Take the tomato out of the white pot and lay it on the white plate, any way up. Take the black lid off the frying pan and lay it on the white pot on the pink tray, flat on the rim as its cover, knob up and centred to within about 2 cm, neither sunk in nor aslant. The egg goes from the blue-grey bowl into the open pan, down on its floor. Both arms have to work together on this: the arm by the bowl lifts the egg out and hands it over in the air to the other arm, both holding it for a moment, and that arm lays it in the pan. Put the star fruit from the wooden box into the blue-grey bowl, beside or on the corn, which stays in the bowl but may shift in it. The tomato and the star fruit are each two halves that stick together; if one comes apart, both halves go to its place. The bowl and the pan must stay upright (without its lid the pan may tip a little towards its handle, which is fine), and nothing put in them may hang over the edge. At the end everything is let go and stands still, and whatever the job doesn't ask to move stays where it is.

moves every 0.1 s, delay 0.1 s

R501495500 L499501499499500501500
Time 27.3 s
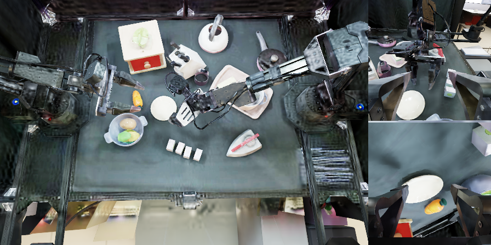C573 R492702319441581506447468421061 L470662317595529488509509599061

R502491500 L498503499497499502500
R504477500501498500500 L496506496494499505500
R506465499501496500500 L494507494490498507500
R512456502502493501500 L494507493489497508500
R516453504503490501500 L494506493489497509500
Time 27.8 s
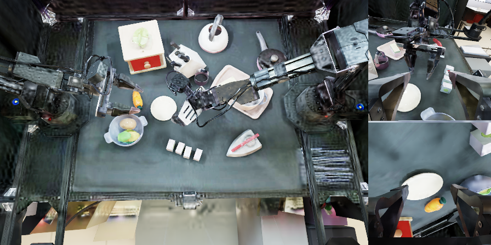C573 R495695318444583505451471418061 L468666316593536488504520598061

R518458506503490500500 L495503494489496508500
R526467509503488499500 L496501494488495508500
R532473511504487499500 L497500493488495508500
R528478511503489499500 L498498494491496506500
R530484511503488499500 L498498493491495507500
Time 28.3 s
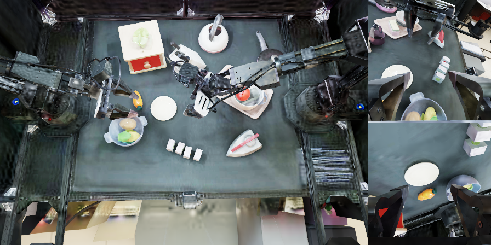C573 R506682321445583499468477408061 L465671314587547488492539592061

R534489511504486498500 L497499494490494509500
R527492509503489499500 L498498495493496507500
R529494509503489498500 L498499494493495508500
R534495511504486498500 L498501494491492510500
R526495509503489499500 L499500494494495507500
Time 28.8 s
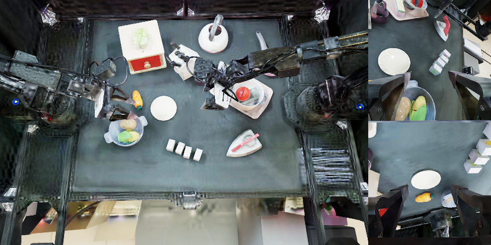C573 R519679326449586492489485402061 L463674311580558488475551582061

R527496510502489499500 L498500495495495508500
R533497510503486497500 L498501495494492510500
R527497509503490498500 L499500495495494508500
R528497510503490498500 L499500494496494508500
R533497509504486497500 L498501494495492510500
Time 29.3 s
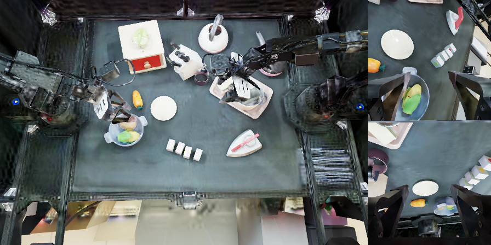C573 R531678330453587488508490401061 L461677310572569491458554573061

R528498508502489498500 L498500495496493508500
R529499510502490498500 L498500495497493508500
R533500509503488497500 L498501496497491509500
R532500510503489497500 L499500495498492508500
R533503509502490498500 L499501496499491509500
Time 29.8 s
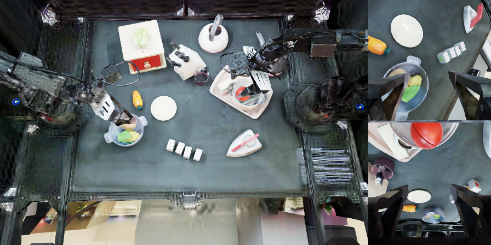C573 R545676335458589485528496404061 L458680308561579495439551561061

R535508510502490498500 L498502495499489510500
R528508508501492498500 L499500496499492508500
R522511506500495498500 L498502496500491509500
R520514505500496498500 L497502495500487510500
R516514503 L495506494502485512500
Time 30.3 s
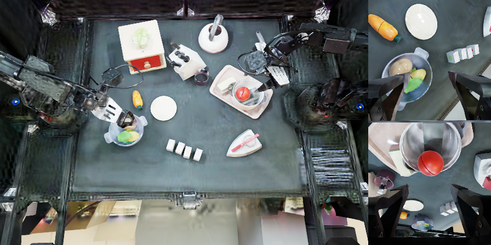C573 R557679339462591483540500408061 L456683307547588503421541546061

R511513502 L496505494503484512500
R504508500 L496506496505484511500
R500504500 L496506496507484510500
R499502500 L495506496509484510500
R499502500 L495507496510484509500
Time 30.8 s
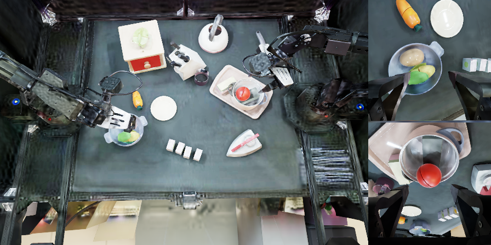C573 R560682340462591483541500409061 L452688304527595518406522524061

R499502500 L495508498511484508500
R499502499 L495509498512484508500
R499502499 L496508499513486507500
R499502500 L498507499512488505500
R499502500 L499503501508493503500
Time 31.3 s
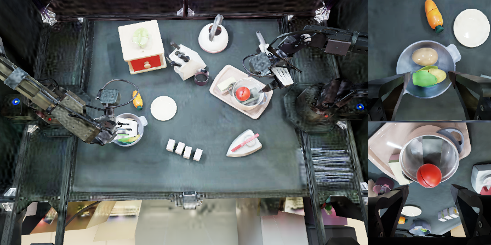C573 R560682340462591483541500409061 L449694304507592538400506502061

R499502499 L500502501506496502500
R499502499 L500502501505498502500
R499502499 L500503502505498502500
R499502500 L500502501504499501500
R499502500 L500503503503499501500
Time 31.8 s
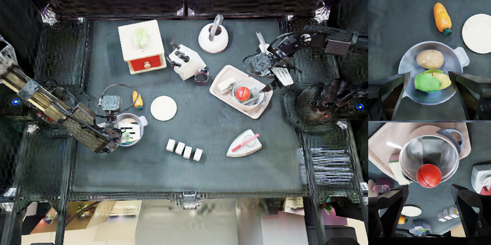C573 R560682340462591483540499409061 L448697304500589545400501497061

L501502503503499501500
L502500502
L502498502
L503495501
L503495501
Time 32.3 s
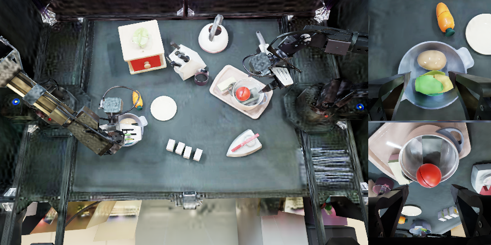C573 R560682340462591482540499408061 L448699305498588547400499496061

L502495501
L503495501
L502495501
L503495501
L502496502
L502495501
L503495501
L502495501
L502495501
L502495501
L502495502
L502495501
L502495501
L502495501
L502495501
L502495501
L503495501
L502495502
L502495501
L502495501
L503495501
L502495501
R498504499 L502495501
R497507498 L502495502
R493518496 L503499503
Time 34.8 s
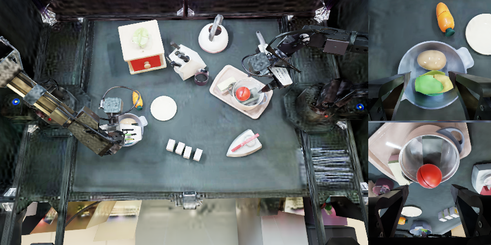C573 R559683340462591483540499408061 L448699304498588547400499496061

R490528492 L502503506
R489533491 L501512512
R490533491 L500521517
R493528492 L499521518
R495524493 L499519517
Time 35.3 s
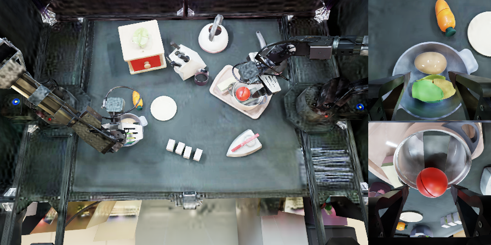C573 R553694338462591483539499408061 L448705308499589546400500496061

R498518494 L499514513
R499515494 L499510512
R500511494 L499506509
R502510494 L498505509
R503508495 L497505508
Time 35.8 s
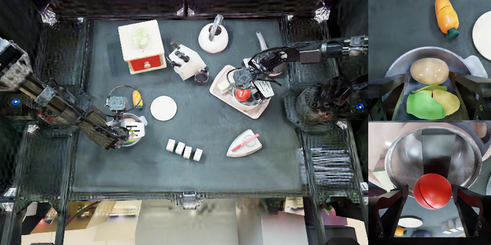C573 R551699338462591483539499408061 L449709310500589546400501497060

R503507495 L497505508
R504505495499499499494 L497504507501500501494
R505505495499499499494 L496504507501499501494
R505503496499500499488 L496504507501499502488
R505504496500500499488 L496504507501499502494
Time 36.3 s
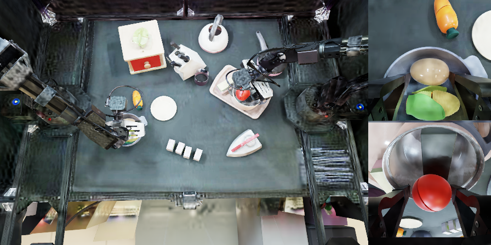C573 R551700337461591482539499408052 L449710310501589546400502498058

R505503496500499499488 L497503507501499501494
R505503496500499499488 L496503507501499501494
R505503496500499499488 L496503507501499502504
R506504496499499499488 L496504507
R506504496499499499504 L497503507
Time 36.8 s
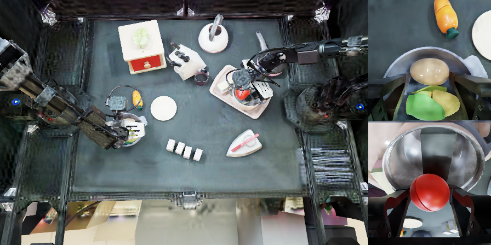C573 R551700337461591483539499408048 L449710310501589546400502498058

R506504496 L496503507
R506498497 L496499505
R507494497 L496494502
R509480499 L496480497
R509467501 L497466493502500501500
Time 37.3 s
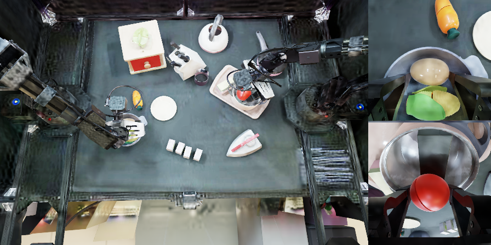C573 R552698336463591481540498409048 L447709310497588547400499496058

R492459502501506500500 L502456492502509497500
R477458500501512500500 L505453493502518495500
R464473496501513500500 L505460499502519495500
R460488493501512501500 L506466503502517495500
R458499493501512501500 L505470505502516495500
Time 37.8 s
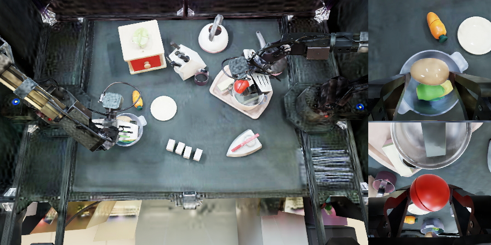C573 R543685336461591488523497403048 L449694308510587548401502516058

R457500494502513501500 L503473506503516496500
R457501494502514501500 L502474507503517496500
R462501494502512501500 L502477507503516496500
R461500494501512502500 L502477508503516496500
R459501494501513502500 L502477507503517496500
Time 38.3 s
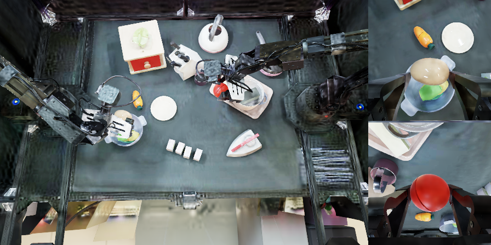C573 R526687334460592498501498400048 L450685310524585547408505538058

R463499494501512502500 L503478506503515496500
R463499493502512501500 L502479506503515495500
R460499494502513501500 L502479506503516495500
R463499494502512501500 L502480505503516496500
R463500494502511502500 L502480505503515496500
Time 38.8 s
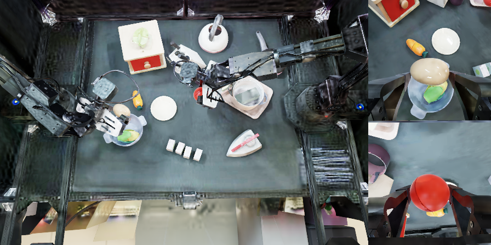C573 R509689331462592508478499402048 L451678312538582542419507559058

R462501494502512502500 L503480505503515496500
R460502494502513502500 L503480505503515496500
R461505493501512502500 L503479505503517495500
R461507493501511502500 L502478505503518495500
R469505495501508502500 L502481504503515495500
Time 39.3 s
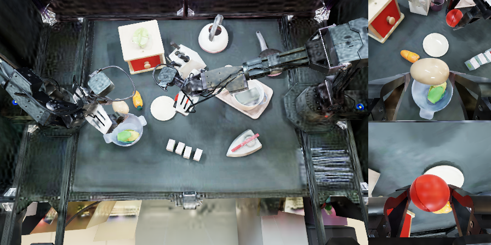C573 R493695329465592516458500409048 L451670313551579534436508577058

R473504496502506502500 L503478505503516495500
R475505496502505502500 L503476505504519495500
R480503496501502502500 L503473506504520494500
R486499496 L503472506503521495500
R491493497501500503500 L502471505503521495500
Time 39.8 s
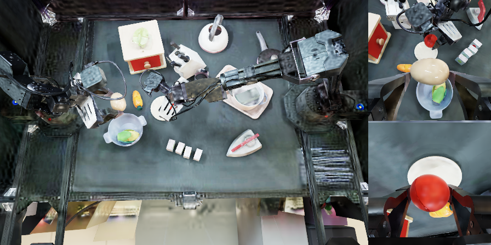C573 R484702328467592520452501413048 L452661313563575520463506593058

R495490498501500503500 L503469505502521494500
R496487496501499503500 L503465502502521493500
R497488497501499503500 L504464502502520493500
R498488497 L503473501500513495500
R498488497 L503475501499510495500
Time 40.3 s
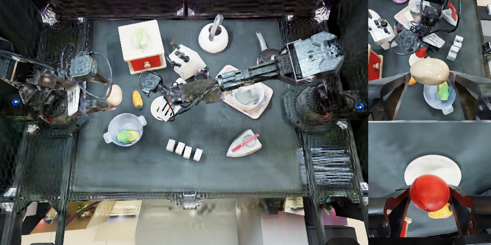C573 R484702328467592520451501413048 L453651315570572503493503600058

R498488497 L503475500500510496500
R498488498 L503473500500510495500
R497488497501499503500 L503479500499506496500
R498489497 L502481500499505496500
R498490498 L502482500500505496500
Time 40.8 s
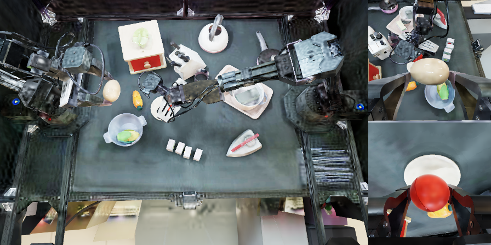C573 R483702327466592520452502412048 L453645314571570494506502600058

R499490500 L502481501500504496500
R499490500 L502482501500504496500
R498489499 L501484500500503497500
R499490500 L501485501500503497500
R499490499 L502484501500503497500
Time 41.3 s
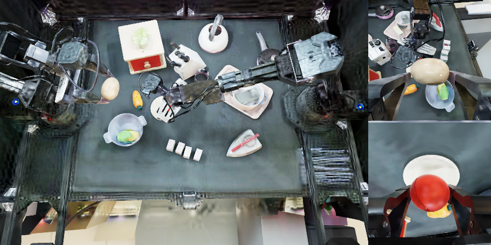C573 R483702327466592520452502412048 L453642314572569490513501599058

R498490499 L502486502500502497500
R499489500 L501489501
R499489499 L501492501
R499489500 L501492501
R499490499 L502492501
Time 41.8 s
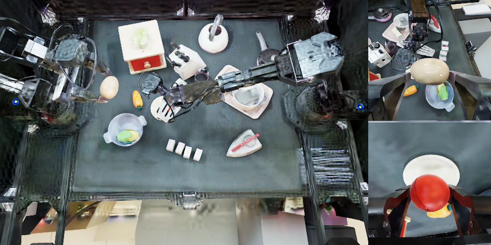C573 R483702327466592520452502412048 L453640314572569488515502599058

R499489500 L502492501
R499490500 L501492501
R499490499 L501492501
R499490500 L502493502
R499490499 L501493501
R499490499 L502492501
R499490499 L502492501
R498489499 L501493501
R499490500 L501493501
R499491499 L501492501
R499492499 L501492501
R499492499 L501493501
R499492499 L502492501
R499492499 L502492501
R499491499 L501493501
R499492499 L501493501
R499493499 L502492501
R500496501 L502493501
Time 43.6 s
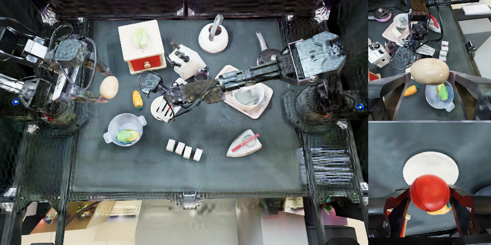C573 R483700327464591520452501412048 L453640314572569488515502599058

L501493501
L501493501
L502492501
L501492501
L501492501
L501492501
L501493501
R498505502 L502493501
R495510503 L502492501
R493518504 L502492501
R492528507 L501493501
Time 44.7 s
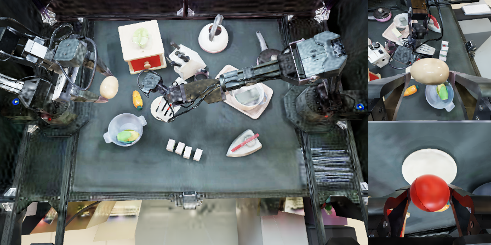C573 R482700327463591520452500412048 L453640314572569488515502599058

R493528507 L502492501
R495525507 L502492501
R497519507 L501493501
R497516506 L501493501
R499515506 L502493501
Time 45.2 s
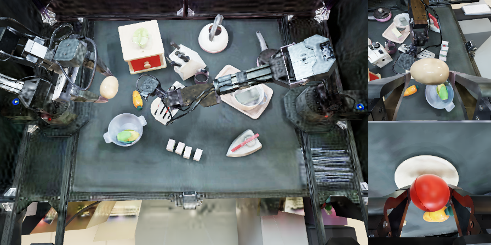C573 R480707327463591520453500412048 L453640314572569488515502599058

R500514506 L502492501
R500511507500501498514 L502492501
R501510506500501498513 L502493501
R501509506500501498509 L501493501
R501509506 L502492501
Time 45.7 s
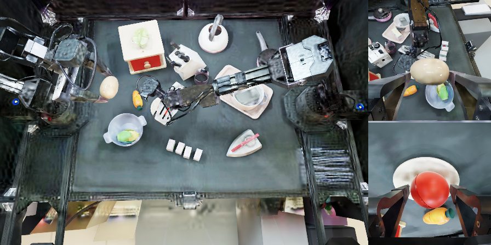C573 R480708327463591520453500412059 L453640314572569488515502599058

R501509505 L501492501
R501509506 L501492501
R500509505 L501493501
R501503504 L502493502
R502498505 L501493501
R503481503 L501492501
R504465502 L502492501
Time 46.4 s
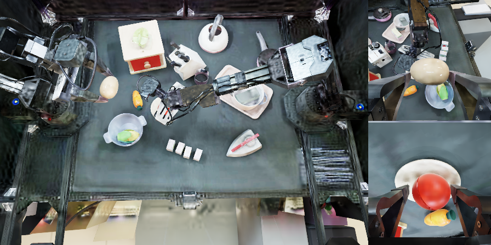C573 R481708327465592520452501412059 L453640314572569488515502599058

R509447501498505500500 L502493502
R513437501497509500500 L502492501
R527441506496512499500 L502492501
R539449512495514499500 L502492501
R543469517495513498500 L501493501
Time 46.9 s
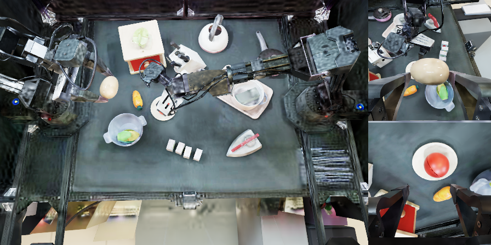C573 R489683328468592520442498419059 L453640314572569488515502599058

R543488521496512496500 L502492501
R541498523496512496500 L502493501
R531502517498509497500 L502492501
R530503516498509497500 L502492501
R534504517497510497500 L502492501
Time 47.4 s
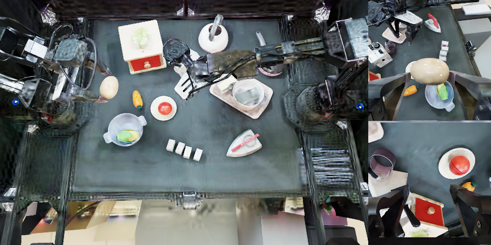C573 R505678335473594521430496428059 L453640314572568488515502599058

R539504521496512496500 L502493501
R530506518497509496500 L501494501
R530507517497509496500 L501495501
R534506517496510496500 L501495501
R539505520495513496500 L501496501
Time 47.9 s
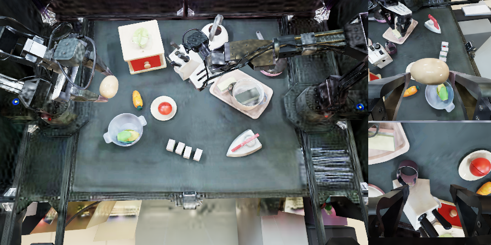C573 R518677342478596519421494439059 L453640314572568488515502599058

R530506518496510496500 L501496501
R530507517497510496494 L501494501
R535508516496511495494 L501496501
R540508519495513495500 L501496501
R531507516496510496500 L501495501
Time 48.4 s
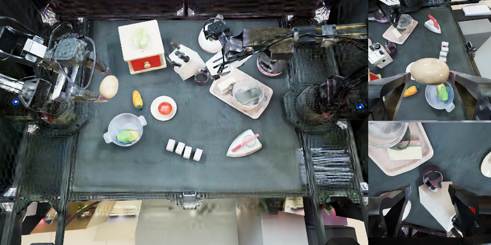C573 R532676349483597518412493453054 L453640314572568488515501599058

R531507515496510496500 L501496501
R534508515496510495500 L501496501
R539508519495513495500 L501495501
R531508516496510495500 L501496501
R531508515496509495494 L501494501
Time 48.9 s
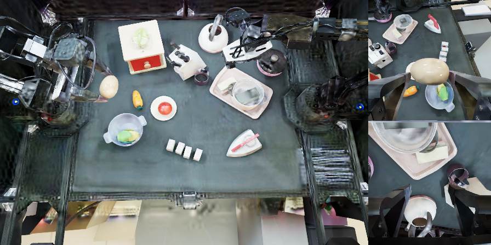C573 R546675357487598516406493468054 L453640314572568488515502599058

R534508515495509495494 L501494501
R539508518494511495495 L501496501
R531508515495509495500 L501496501
R532509513495508494500 L501495501
R534508514495509495500 L501496501
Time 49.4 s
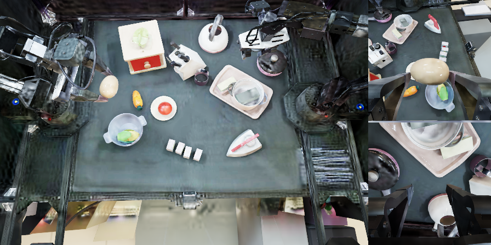C573 R558675362492599512402494480048 L453640314572568488515502599058

R540507518495511495500 L501495501
R531508514495508495500 L501496501
R530509513495507495500 L501494501
R533512513494507495500 L501494501
R540511517494510496500 L501496501
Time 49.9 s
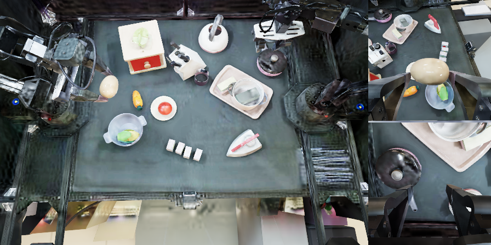C573 R572674369495599510400496492048 L453640314572568488515502599058

R530511512494508496500 L501496501
R526518511494506497500 L501496500
R523524509494505497500 L501495501
R525527510494506496500 L501496501
R519523508495505497500 L501494501
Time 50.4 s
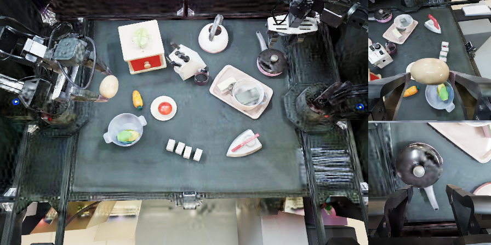C573 R583678375498600507400498503048 L453640314572568488515501599058

R512523505495503497500 L501495501
R508524503495502497500 L501495501
R506524502495501497500 L501495501
R505522501496501498500 L501496500
R505520500496501498500 L501496501
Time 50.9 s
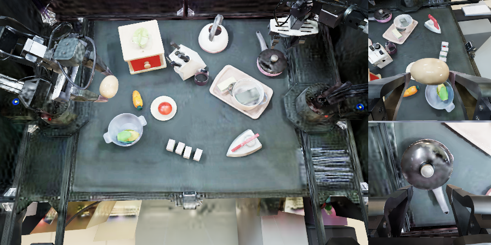C573 R586684377499600506400498506048 L453640314572568488515502599058

R505517500496501498500 L501496501
R505517500495501497500 L501496501
R504518500495501498500 L501495501
R503518499496500498500 L501495501
R503515498496500498500 L501496501
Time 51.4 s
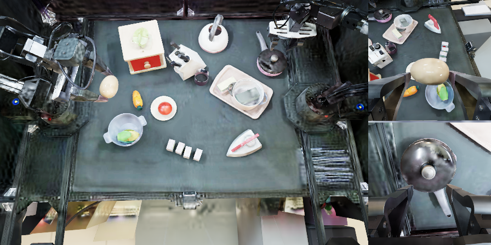C573 R587687378498600506400498507048 L453640314572568488515502599058

R503511498496500498500 L501494501
R504511498495500497500 L501496501
R503510498495500497500 L501496501
R503510498495500497500 L501495501
R503509499496500498500 L501495501
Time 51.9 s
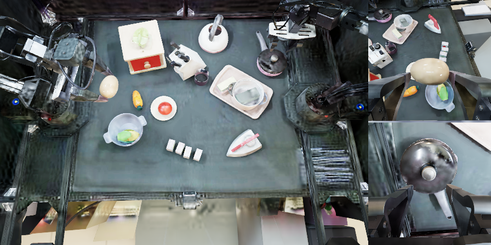C573 R587688377499600506400498506048 L453640314572568488515502599058

R503509499496500498500 L501495501
R502509499496500498500 L501495501
R502509499496501498500 L501496500
R502509499496501498500 L501494500
R502509499496500498500 L501496501
R503509498496500498500 L501496500
R502509499496501498500 L501495501
R502509499496501498500 L501496501
R503509498496500498500 L501495500
R503509498496500498500 L501496501
R503509499496501498500 L500495500
R503509498496501498500 L501496501
R503509499496501498500 L501495501
R503509498496500498500 L501495501
R502509499496500498500 L501496500
R502508499496501498500 L501494501
R502509499496501498500 L501495500
R502509499496501498500 L501495501
R503509498496500498500 L501495501
R503513497496500498500 L501496500
R502517497496501498500 L501496501
R503526495496501498500 L501495500
R504533495495500498500 L501495500
R504533494495500497500 L501496500
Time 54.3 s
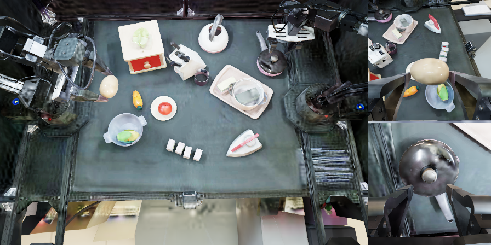C573 R587693377498600506400498506048 L453640314572568488515501599058

R503530494496500497500 L501495501
R503525494496500498500 L501496500
R502522493496500498500 L501495500
R502518494496500498500 L501496501
R502516494496500498500 L501495501
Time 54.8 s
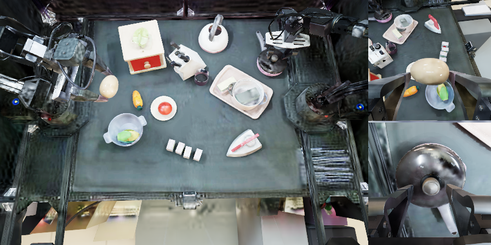C573 R588700376498600506400498506048 L453639314572568488515501599058

R502515494495500497500 L501495500
R503513495495500497500 L501494501
R503512495495500497494 L501495501
R503511495496501498494 L501496500
R503510496496501498488 L501495500
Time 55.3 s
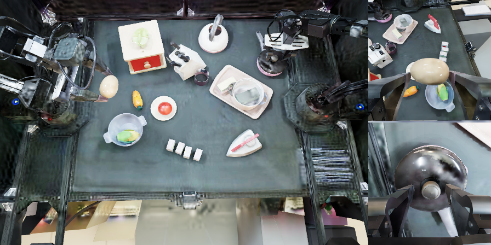C573 R587701376499600506400498506043 L453639314572568488515501599058

R502509495496500498488 L501495501
R503509495496500498488 L501495501
R503510495496500498488 L501495500
R503510495496500498488 L501495500
R503509496496500498488 L501496501
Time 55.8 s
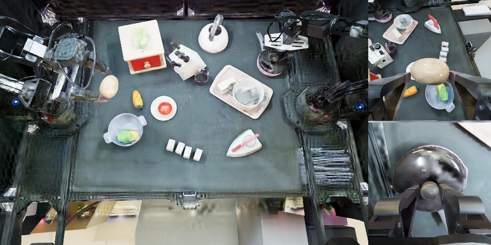C573 R587701376499600506400498506025 L453639314572568488515501599058

R503509495496500498488 L501496501
R502508495496500498494 L501495500
R503509495496501498494 L501496500
R503504495496500498494 L501496501
R503499495496500498504 L501495501
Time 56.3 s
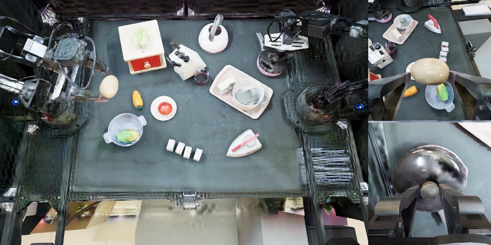C573 R588701376499600506400498507025 L453639314572568488515501599058

R503486496496500498500 L501496501
R501473498496500498500 L501496501
R496459495497499498500 L501495501
R492452490497498498500 L501496501
R484464481497497498500 L501495501
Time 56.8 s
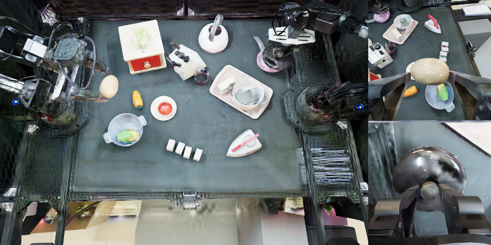C573 R587687374500600504400499506025 L453639314572568488515501599058

R478478474497498499500 L501496500
R474488471497497498500 L501495500
R473495471497497498500 L501496500
R472500470498497498500 L501496500
R472503470498497498500 L501496500
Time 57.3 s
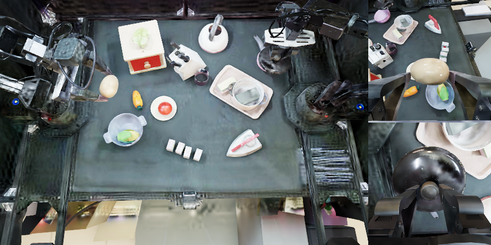C573 R577679361499600504400499504025 L453639314572568489515501599058

R481504481498497497500 L501496500
R481504481498497497500 L501496500
R478506478498499497500 L500497500
R472506470498497497500 L501497500
R473513472498497497500 L500497500
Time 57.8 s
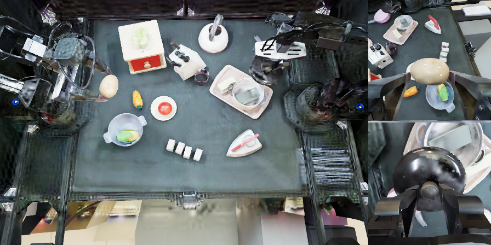C573 R569679349498600504400498501025 L453639314573568489515501599058

R477517478499498497500 L500497500
R482520483499498497500 L501497500
R487517488499498496500 L500497500
R492518491499499496500 L501497500
R495519495499500496500 L501498500
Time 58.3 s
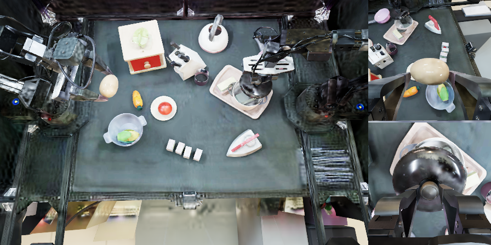C573 R561683341498600504400498498025 L453639314573568489515501599058

R497519496499500496500 L500498500
R499519496499500495500 L500498500
R500518496499499495500 L501498500
R501517496499499495500 L501498500
R502517497499500495500 L500498500
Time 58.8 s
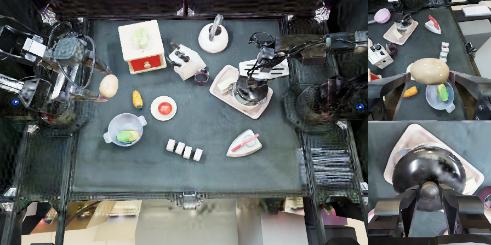C573 R559686340497600504400497498025 L453639314573568489515501599058

R502518498499500495500 L500498500
R503517498499500495500 L501497500
R503514499499500495500 L500498500
R504512499499500495500 L500498500
R503511499499500495500 L500498500
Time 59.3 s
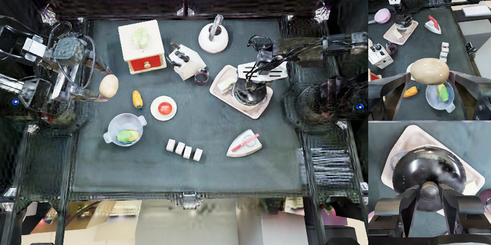C573 R559688339497600504400497498025 L453639314573568489515501599058

R504511499499500495500 L500498500
R504510499499500495500 L500498500
R503510500499500495500 L500498500
R503510499499500495500 L501497499
R503510499499500495500 L501498500
R503510500499500495500 L500498500
R504510499499499495500 L500498500
R504510499499500495500 L501498500
R504510500499500495500 L501498500
R504510500499500495500
R504510499499499495500 L500498500
R504510499499499495500 L500498500
R504510499499500495500 L500498500
R503510500499500495500 L500498500
R503509499499499495500 L500498500
R504510499499499495500 L500498500
R504510500499500495500 L500498500
R504510500499500495500
R503509500499500495500 L500498500
R503509500499500495500
R503509500499499495500
R503510500499500495500
R502513500499500495500
R503517501499500495500
R503520501499499495500
R504522501499500495500
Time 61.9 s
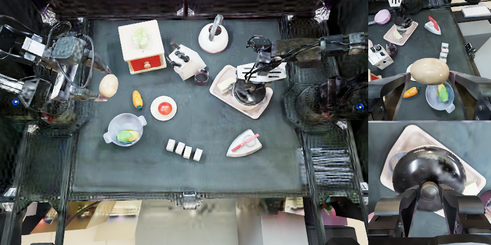C573 R559691339497600504400497498025 L453638314573567488515501599058

R504519500499500495500
R504518500499500495500
R504515501499500495500
R505515500499500495500
R505512500499500495517
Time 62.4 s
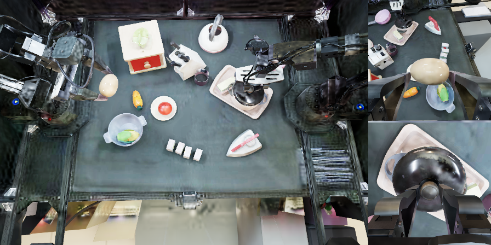C573 R559694340497600504400497498025 L453638314573567489515501599058

R505511501499500495517
R505511500499500495512
R505511500499500495500
R505510500499500495500
R506510500499500495500
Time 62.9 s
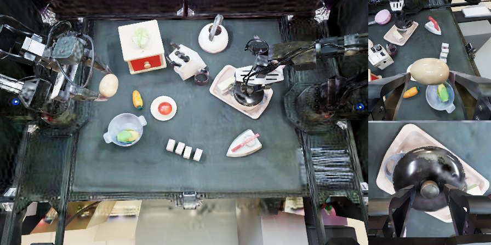C573 R559694339497600504400497498041 L453638314573567488515501599058

R506511500499500495500
R505506500499500495500 L506501500
R505501500499500495500 L511502501500499499500
R504488501499500496500 L524504505500498498500
R501477501500500499500 L534506507500497497500
R500481501 L529505507500497498500
R496480500499500502508 L530505505499497497500
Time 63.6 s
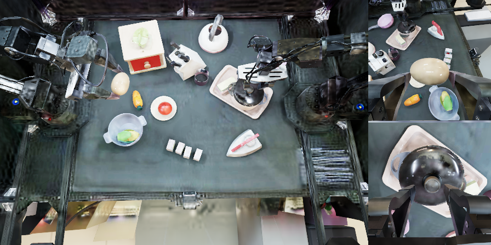C573 R560687339497600504400497498041 L463640317576565491512500599058

R493477499499499506508 L534505506500497496500
R491471498499499509505 L540506508499496495500
R493481499499500506500 L530503506500497496500
R490483499499500506505 L530503506500497496500
R487483499499499508505 L534505506499496496500
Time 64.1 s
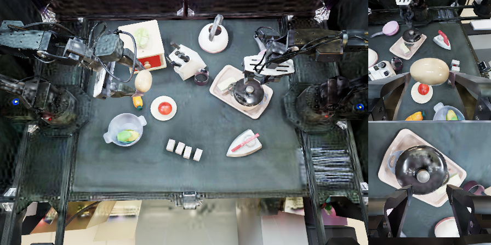C573 R557676338483599503401484498050 L477642320579560494508500600058

R484480498499499510500 L540505508499495495500
R486486498499499507500 L530502507499496495500
R484487498499500508505 L530502506500497495500
R480485497499499510505 L534503507500496495500
R478484496499499511500 L535503507499496495500
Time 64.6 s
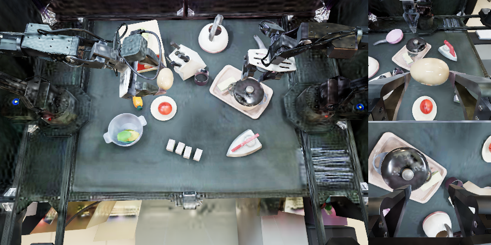C573 R551667337467594502406467499056 L492645323583555498502500600058

R474481494499499513500 L533501507500497495500
R471478493499499516500 L532501507499497496500
R468476491499499518500 L525500506500498497500
R466475491499499519500 L517500505
R465475491499499519500 L508497502
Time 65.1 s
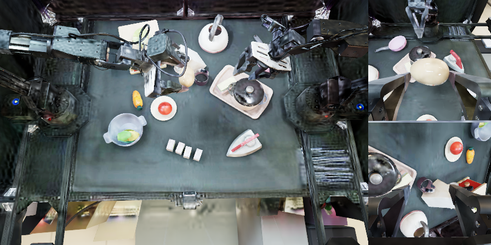C573 R540655333442582500418442499056 L504647326586552501498500600058

R465474492499499519500 L503497501
R464474492500499519500 L500496500
R463475492500499518500 L499496501
R471484493500499512500 L499496501
R471491496500499509500 L499497500
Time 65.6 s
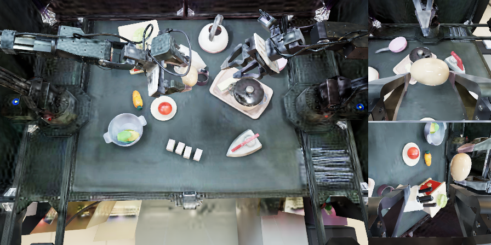C573 R528641329420560499440420500056 L505647327586551501498500600058

R470494497500499508500 L499496501
R469496496500499507500 L499496500
R476500497501499504500 L499496500
R478503498501499502500 L500495500
R479506499501500501500 L499496500
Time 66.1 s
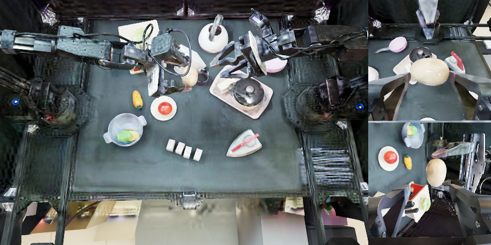C573 R520637327414550498450414500056 L505647327586551501498500600058

R480507499500500501500 L499496500
R482508499 L499497500
R483508500501499500500 L499497500
R485508500 L499497500
R485509500 L499497500
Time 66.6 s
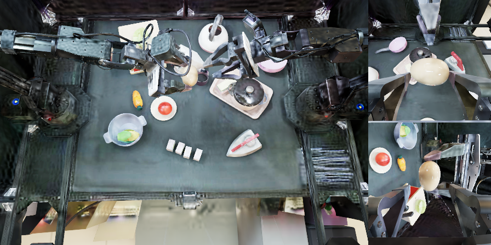C573 R516637327412547498453412501056 L505647327586551501498500600058

R484511500 L499497500
R486511500 L499497500
R489510500 L499497500
R490510500 L499497500
R492509500 L499497500
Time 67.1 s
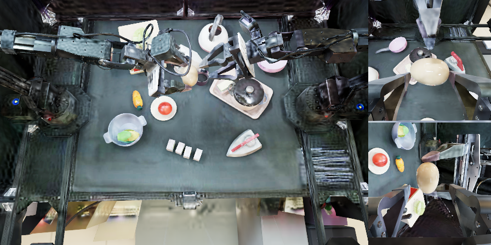C573 R514638327412547498453412501056 L505647327586551501498500600058

R492508500 L499498500
R492508500 L499497500
R492508500 L499497500
R492509500 L499497500
R492508499 L499497500
R492509500 L499497500
R492508500 L499498500
R492509501 L499497500
R492509501 L499498500
R492509501 L499497500
R492509501 L499497500
R492509501 L499498500
R492509500 L499498500
R492510501 L499497500
R492509500 L499498500
R492509500 L499497500
R492510501 L499498500
R492509500
R492509501
R492509501
R492509501
R493510500
R492509500
R494507500
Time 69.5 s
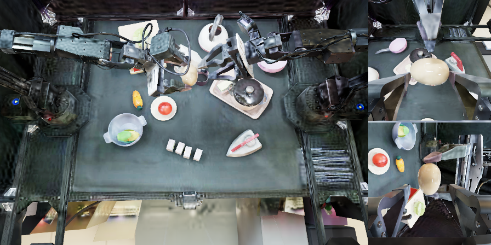C573 R513638327412547498452412501056 L505646327586551501498500600058

R495505500
R495505501
R496505500
R491509500
R488511501
R479518501
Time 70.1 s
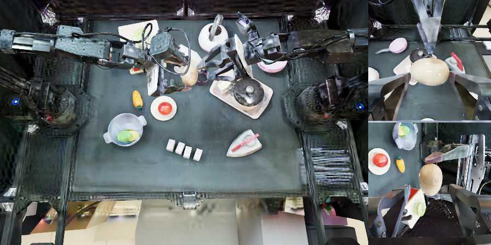C573 R512639327412548498452412501056 L505646327586551501498500600058

R473523501
R472523501
R474520501
R479515501
R482513501
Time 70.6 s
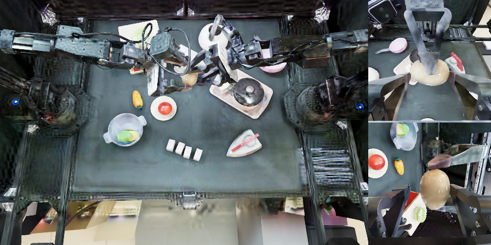C573 R502646327412548498452412501057 L505646327586551501498500600058

R487512500
R489509499
R491507500
R492507500
R494506500501500499494
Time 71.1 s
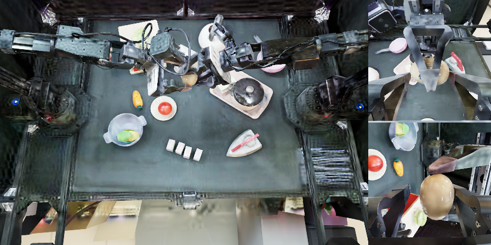C573 R499648327412548498452412501057 L505646327586551501498500600058

R495505500501500499494
R496505500501499499488
R496506500501499499488
R497508499501499498488
R498510500501500497488
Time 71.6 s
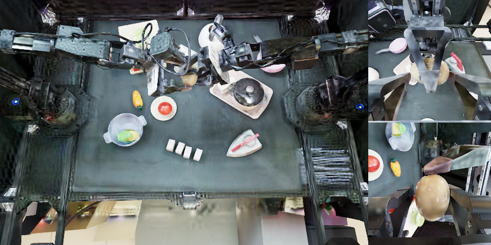C573 R498646327411546498454411501041 L505646327586551501498500600058

R499510500501500497488
R499512500501500497488
R499512500500499497494
R499512500500499497494
R499512500501500497494
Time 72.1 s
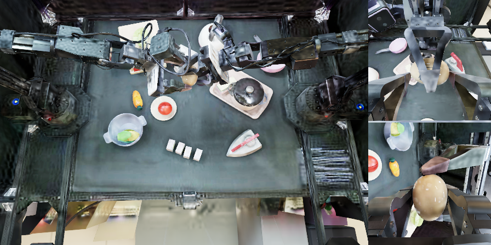C573 R498646326411546498454411501038 L505646327586551501498501600058

R499512500501500497504
R499512500501499496500
R499513500501499496500
R499512500501499497500
R499512500501499497500
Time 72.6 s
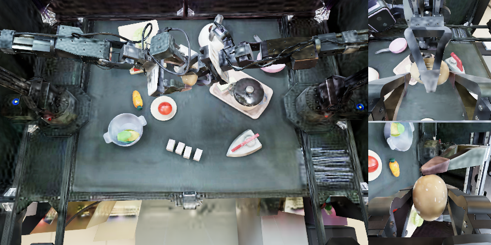C573 R498646327411546498454411501038 L505646327586551501498501600058

R499512500501500497500 L500500500500500500514
R499513500501500497500
R499513500501499496500
R499513500501499497500
R499511500
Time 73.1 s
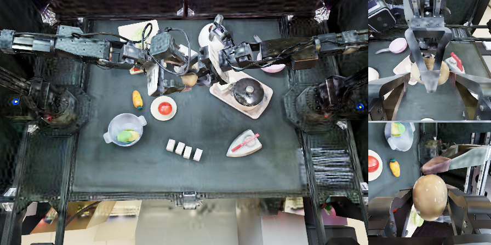C573 R498646326411546498454411501038 L505646327586551501498501600060

R499511501501500497500
R499511501501500497500 L495498501
R499511501501500497500 L491495500
R503509500 L479491504498497501500
R508507500 L470486507497495503500
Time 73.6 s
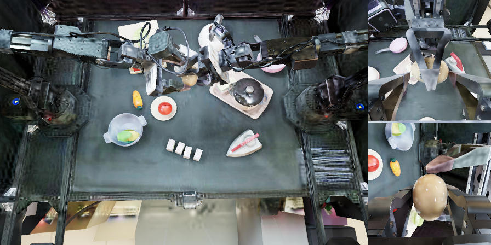C573 R499647327412547498453412500038 L502644327586551502497501600061

R522503503500499496500 L466488516495490506500
R533499505501499495500 L466494523492486509500
R525502506500499496500 L478498517495489507500
R526508512501499494500 L485501515495491506500
R531514516502499491500 L488500515495491506500
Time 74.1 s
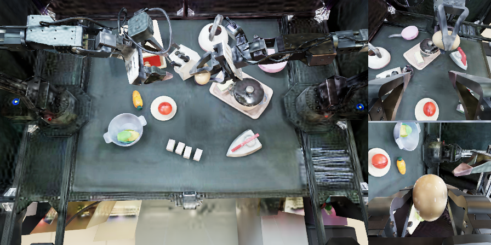C573 R509644327413550496450413498038 L490642333580559510482509598061

R538515520502499489500 L487498518494489506500
R538519521502498487500 L488499519494488506500
R536522521501497486500 L490500519494488506500
R535524522501497486500 L491501519494488507500
R524519515500499490500 L495500513496492505500
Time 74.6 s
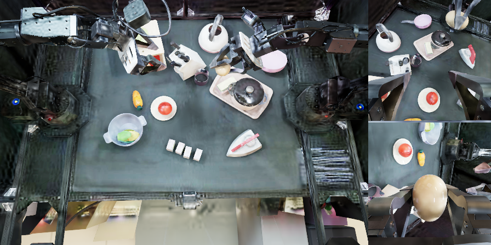C573 R525649336422562495438422492038 L484642341572568517464516592061

R524521515501498489500 L497502512496492505500
R527523516502497487500 L497505514495491506500
R533526523502497484500 L495506517494489507500
R523521517500498488500 L497505512496492506500
R524521515500498488500 L497505512495492506500
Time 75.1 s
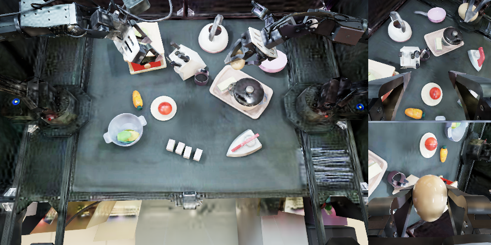C573 R536654344432573495428432486038 L480643347564574521451519585061

R528522516501497487500 L497505514494491507500
R533524521501496485500 L495506518494488508500
R535525522501496483500 L494506518494488508500
R535527521501496483500 L494506517493488508500
R534525521501497483500 L494505517493488507500
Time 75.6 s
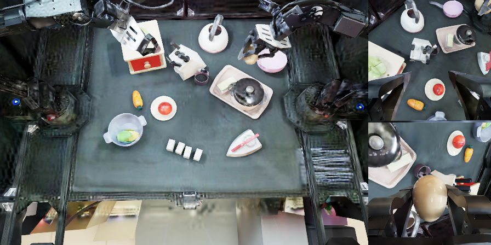C573 R549660351446584495418447478038 L477644353553582523436521574061

R534526521500497483500 L494505517493488507500
R535525521500497483500 L494506517493488508500
R535525521500496484500 L494506517493488508500
R536526521500497484500 L494506517493488508500
R536527520500497484500 L494505517494488508500
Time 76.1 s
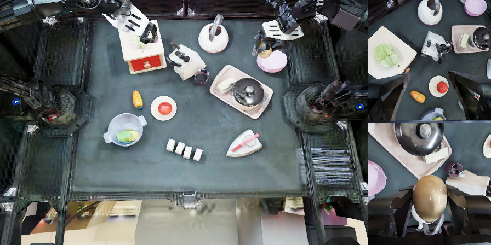C573 R563667361465594498411466470038 L473646361540589522422521559061

R536527520500497484500 L494506517494488508500
R525521513498498488500 L496504511496492505500
R524524512498498489500 L496504512495492505500
R526529512499498488500 L495504513494491506500
R531534516499498487500 L493505518493489508500
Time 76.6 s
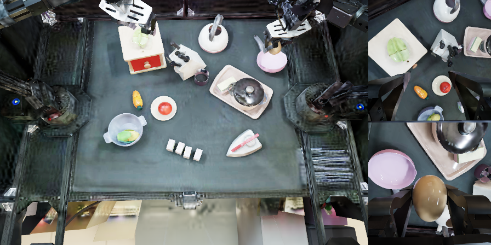C573 R575675368481598501408483464038 L470648366530593520413518546061

R522526511498499491500 L495504513495492505500
R520529508498499491500 L495505514495491506500
R520535508499498490500 L494507517494489507500
R519534507499499491500 L493508517494489508500
R517533506498500493500 L490511521493486509500
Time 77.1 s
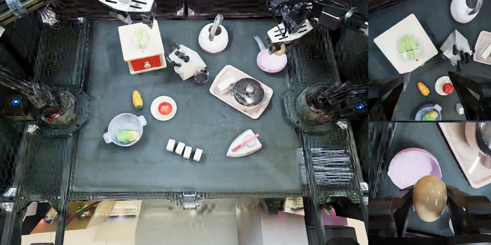C573 R583686374493600504408495461038 L466650373518597516406513531061

R515534505498499493500 L489515524491484510500
R512529503498500495500 L489520524491484510500
R509521500497500496500 L491520521492487508500
R508515498497501498500 L494517515494490506500
R506512497497501498500 L497516509496493505500
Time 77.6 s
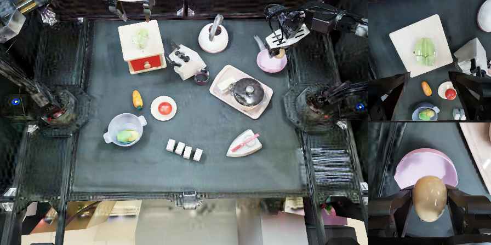C573 R586693376497600505409499460038 L462657382505600506401504511061

R505510497497501498500 L498514505497495503500
R505509496496501498500 L498513503498497502500
R504508496496501498500 L498512502498497502500
R504508496496500498500 L497513502498497503500
R504507497497501498500 L498510501499498503500
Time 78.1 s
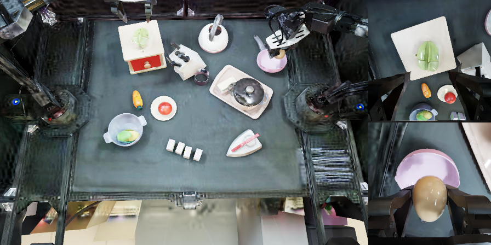C573 R586694376498600505409500459038 L461660384503600504400502506061

R504507497497501498500 L498511499498499503500
R504507497497501499500 L498512500
R504507496497501499500 L498512500
R504507496496501499500 L498510500
R504506497497501498500 L498506500
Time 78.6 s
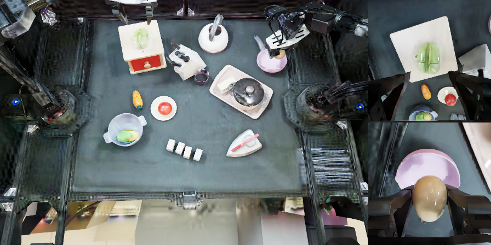C573 R586694376498600505409500459038 L461663384502600504400502505061

R504506496497501498500 L498504499
R503507496497501498500 L498505499
R503507497497502499500 L498505499
R504507496497501498500 L498505498
R504507496497501498500 L499503499
R503507496496501499500 L498503499
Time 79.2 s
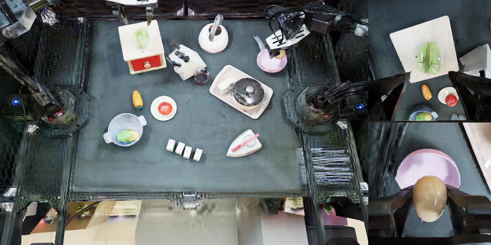C573 R586694376498600505409500459038 L461664384501600503400501505061

R503506497497502499500 L499502499
R504507496497502498500 L499502499
R503506497497501498500
R503507496496501499500
R503506496497501499500
R504506496497501498500
R504507497497501498500
R503507496497501498500
R503507497497501498500
R504507497497501498500
R503507496496501499500
R503506496497501499500
R503506496497501499500
R504507496497501498500
R504507496497501498500
R504507496497501498500
R504507496497501498500
R503507496496501499500 L500504500
R503507496497501499500 L500507500
R504511497497502499500 L501519501
R504516496497501498500 L501528501
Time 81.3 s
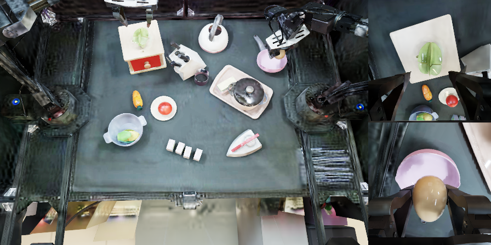C573 R586695376497600505409500459038 L460667384500600503400500505061

R505527495497501498500 L501534501
R506536494496501498500 L501533501
R506537494496502498500 L500528502
R505534494497501499500 L501523501
R504528495497501499500 L500517501
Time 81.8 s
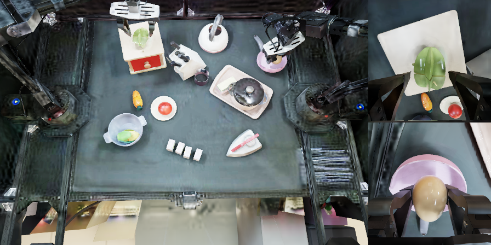C573 R587705376498600505409500459038 L461680384500600503400500505061

R505523495497501498500 L499513502
R505518494496501498500 L499510502
R505516493496502498500 L500508501
R505512494497502499500 L500505501
R505511494497501498500 L500504501
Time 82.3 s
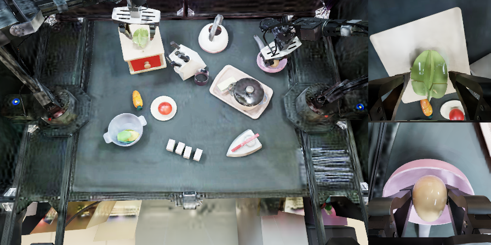C573 R587710376498600505409500459038 L461683384500600503400500505061

R505510494496501498514 L499503501501499500494
R505509494496501498513 L499503501500499500494
R505508494496501498509 L500501501500500500488
R505507494497501498500 L500501501500500499488
R505507494497501499500 L500500501500500499488
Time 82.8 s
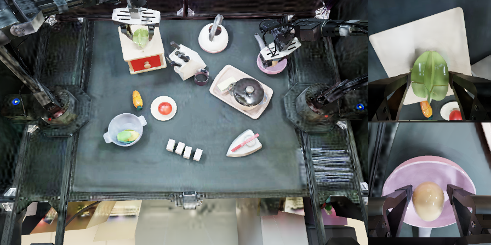C573 R587711376498600504409500459050 L460684384500600503400500504047

R505507494497501499500 L500500501500500499488
R505506494497501498500 L500500501500500500488
R505506494497501498500 L500500501500500499494
R505506494497502498500 L500501500500500500494
R505501494497502498500 L500495501500500500494
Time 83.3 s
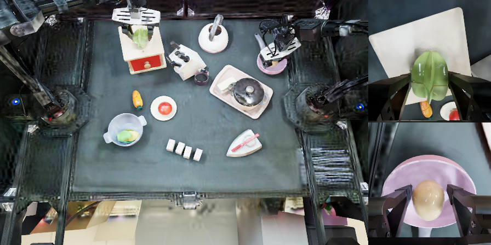C573 R587711376498600505409500459050 L461684384500600503400500504046

R505496494497501499500 L500490501500500499504
R504482494497501499500 L500477500
R503470496497501499500 L502463502501502498500
R503455496 L500451490501509498500
R505446495 L497444478501514497500
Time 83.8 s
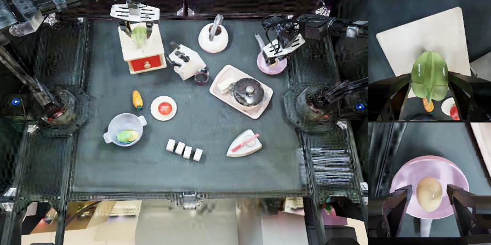C573 R588700374499600503409500459050 L459677383498600501400498507046

R508451491498501499509 L496458466501517497500
R510460488498501499509 L496475460501517497500
R510471487498501499505 L495488462501515498500
R509477487 L493495461501516498500
R509481488 L491498460501517498500
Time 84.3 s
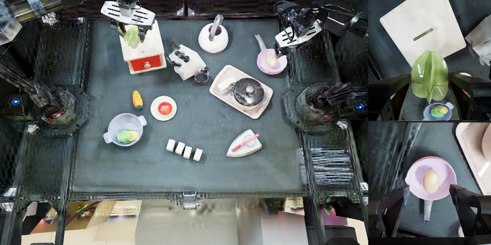C573 R591682370498600504409500459058 L458667368500600502405499530046

R507486490 L493499466501515498500
R506491493497501499500 L493501466500516499500
R505494495497501499500 L493503464500517499500
R503497497 L495503470500514499500
R502500499 L495504468500515498500
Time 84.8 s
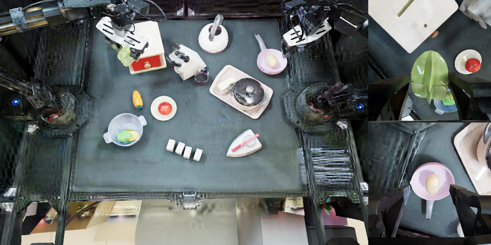C573 R593677367499600504409500459058 L455668353501600502415499552046

L494506466500517498500
R501502501 L495504471500515499500
R501502500 L494506469500515499500
R500502501 L494509466500516499500
R500502501 L494508471500514499500
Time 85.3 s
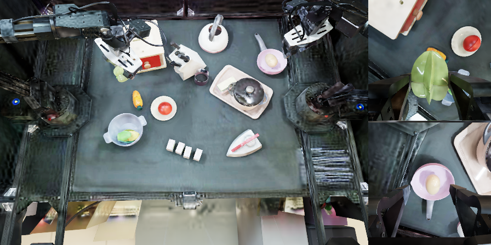C573 R594677366499600504409500459058 L453671339502600502428500569046

R500503501 L495511469500516499500
R500502501 L494514468500516499500
R500502501 L494513470500515500500
R500503501 L495515470500515499500
R500503501 L494519470499515500500
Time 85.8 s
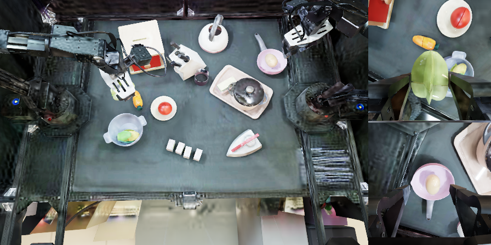C573 R594677366499600504409500459058 L451677326502600502444500583046

R500503501 L495520470499515499500
R500503501 L495521471500514499500
R500502501 L495522474500512500500
R500503501 L496521478500510500500
R500503501 L497517485500507501500
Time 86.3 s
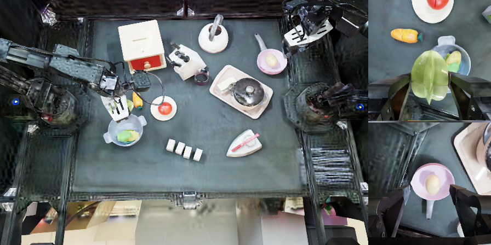C573 R594677366499600504409500459058 L449685314504600501462501592046

R501503501 L498515488500505501500
R500502501 L499514490500503500500
R500502501 L499513491500503500500
R500503501 L498512493
R500503501 L499510494500502501500
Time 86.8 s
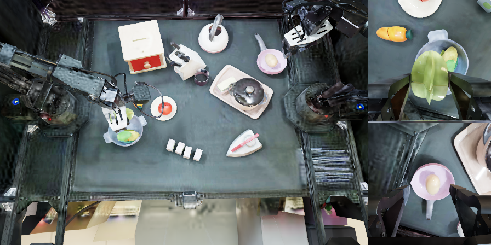C573 R594677366499600504409500459058 L448690310504600501467501594046

R500503501 L499508495
R500503501 L499508495
R500503501 L499509495
R500503501 L499509495
R500503501 L499506497
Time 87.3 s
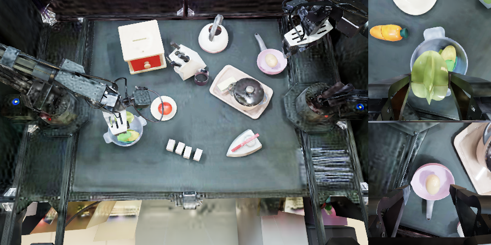C573 R594677366499600504409500459058 L448692309504600501468501595046

R500503500 L499504498
R500503501 L500503499
R500503500 L499503499
R500502501 L499503499
R501503501 L499503499
R500502501 L499503499
R500503501 L499502499
R500503501 L500502499
R501503501 L499502499
R500502500 L500502499
R500502500 L499503499
R500502500 L500502499
R500502501 L499503499
R500502501 L500502499
R500502500 L500502500
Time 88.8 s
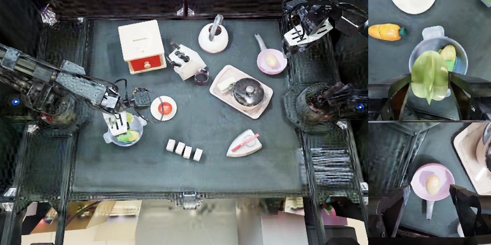C573 R594677366499600503408500460058 L448693308503600501468500595046

L500502499
L500502499
L500502499
L500502499
L499502499
hold
L499502499
L500502499
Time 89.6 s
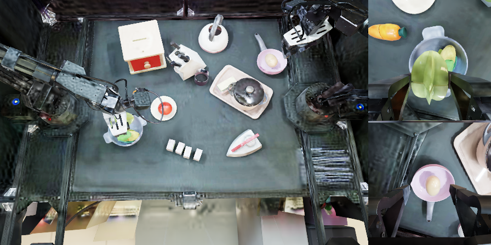C573 R594677366499600502408500460058 L448693308503600501468500595046

hold
L500504499
L500507499
L500507499
L500508499
L500509499
L499508500
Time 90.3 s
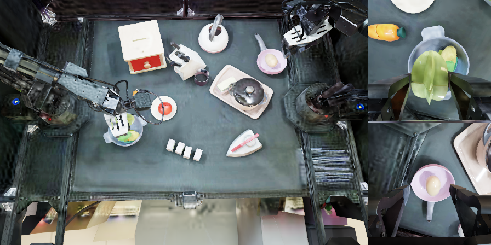C573 R594677366499600502408500460058 L448696308503600501468500595046

L500508500
L500509499
L499509500
L499509500
L500508500
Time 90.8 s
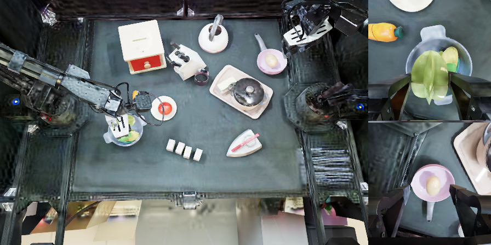C573 R594677366499600502408500460058 L448699308503600501468500595046

L499508500
L500508500
L499509500
L500508500
L499508500
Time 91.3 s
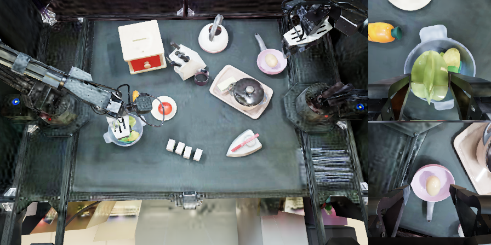C573 R594677366499600502408500460058 L448702308503600501468500595046

L499509500
L500500500
L500500500500500500500
hold
hold
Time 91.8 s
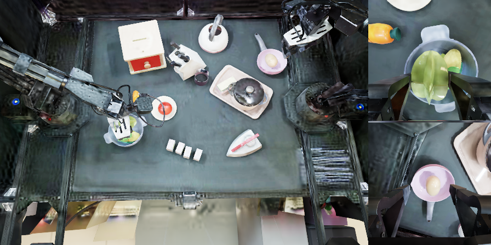C573 R594677366499600502408500460058 L448702308504600501468500595046

L500500500500500500514
L500500499500500500512
L500500500500500500508
hold
hold
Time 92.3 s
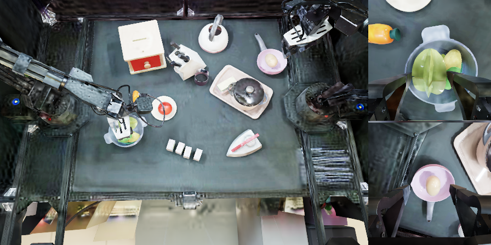C573 R594677366499600502408500460058 L448702308504600501468501595054

hold
L500497501
L500492501
L500480500
L501468500
L500453500
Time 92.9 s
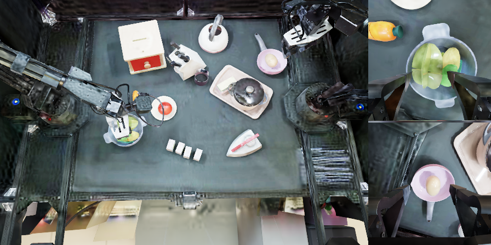C573 R594677366499600502408500460058 L447698308502600502468499595057

L497445501
L491446503
L486452504
L484462504
L484470504
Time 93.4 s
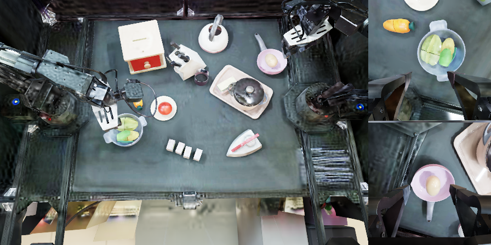C573 R594677366499600502408500460058 L442678310503600502467499594057

L488479503
L493485501
L498491500
L501493499
L502495499
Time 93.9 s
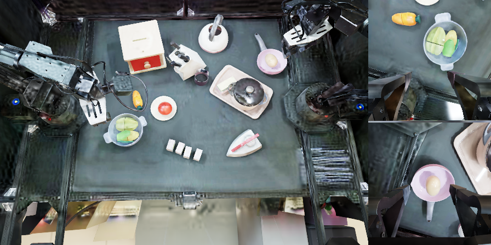C573 R594677366499600502408500460058 L438673311503600502467499594057

L503495498
L503495498
L503495498
L503496499
L503496499
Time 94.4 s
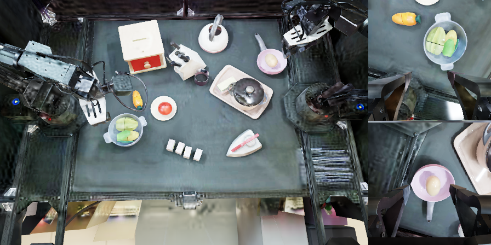C573 R594677366499600502408500460058 L438673311503600502467499594057

L503496498
L503496499
L503496499
L502496499
L503496498
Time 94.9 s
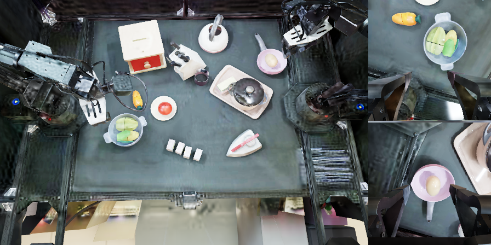C573 R594677366499600502408500460058 L438673311503600502467499595057

L503496499
L503496498
L502496498
L503495498
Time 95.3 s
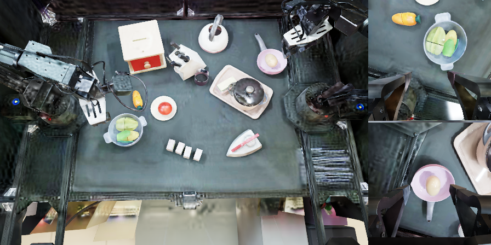C573 R594677366499600502408500460058 L438673311503600502467499595057

L503496499
L503496498
L503496498
L502496499
L503496498
L503496498
L502497499
L503496498
L503496498
L503496498
L503496499
L503496498
L503496498
L503496498
L503496498
L503496498
L503496498
L503496498
done
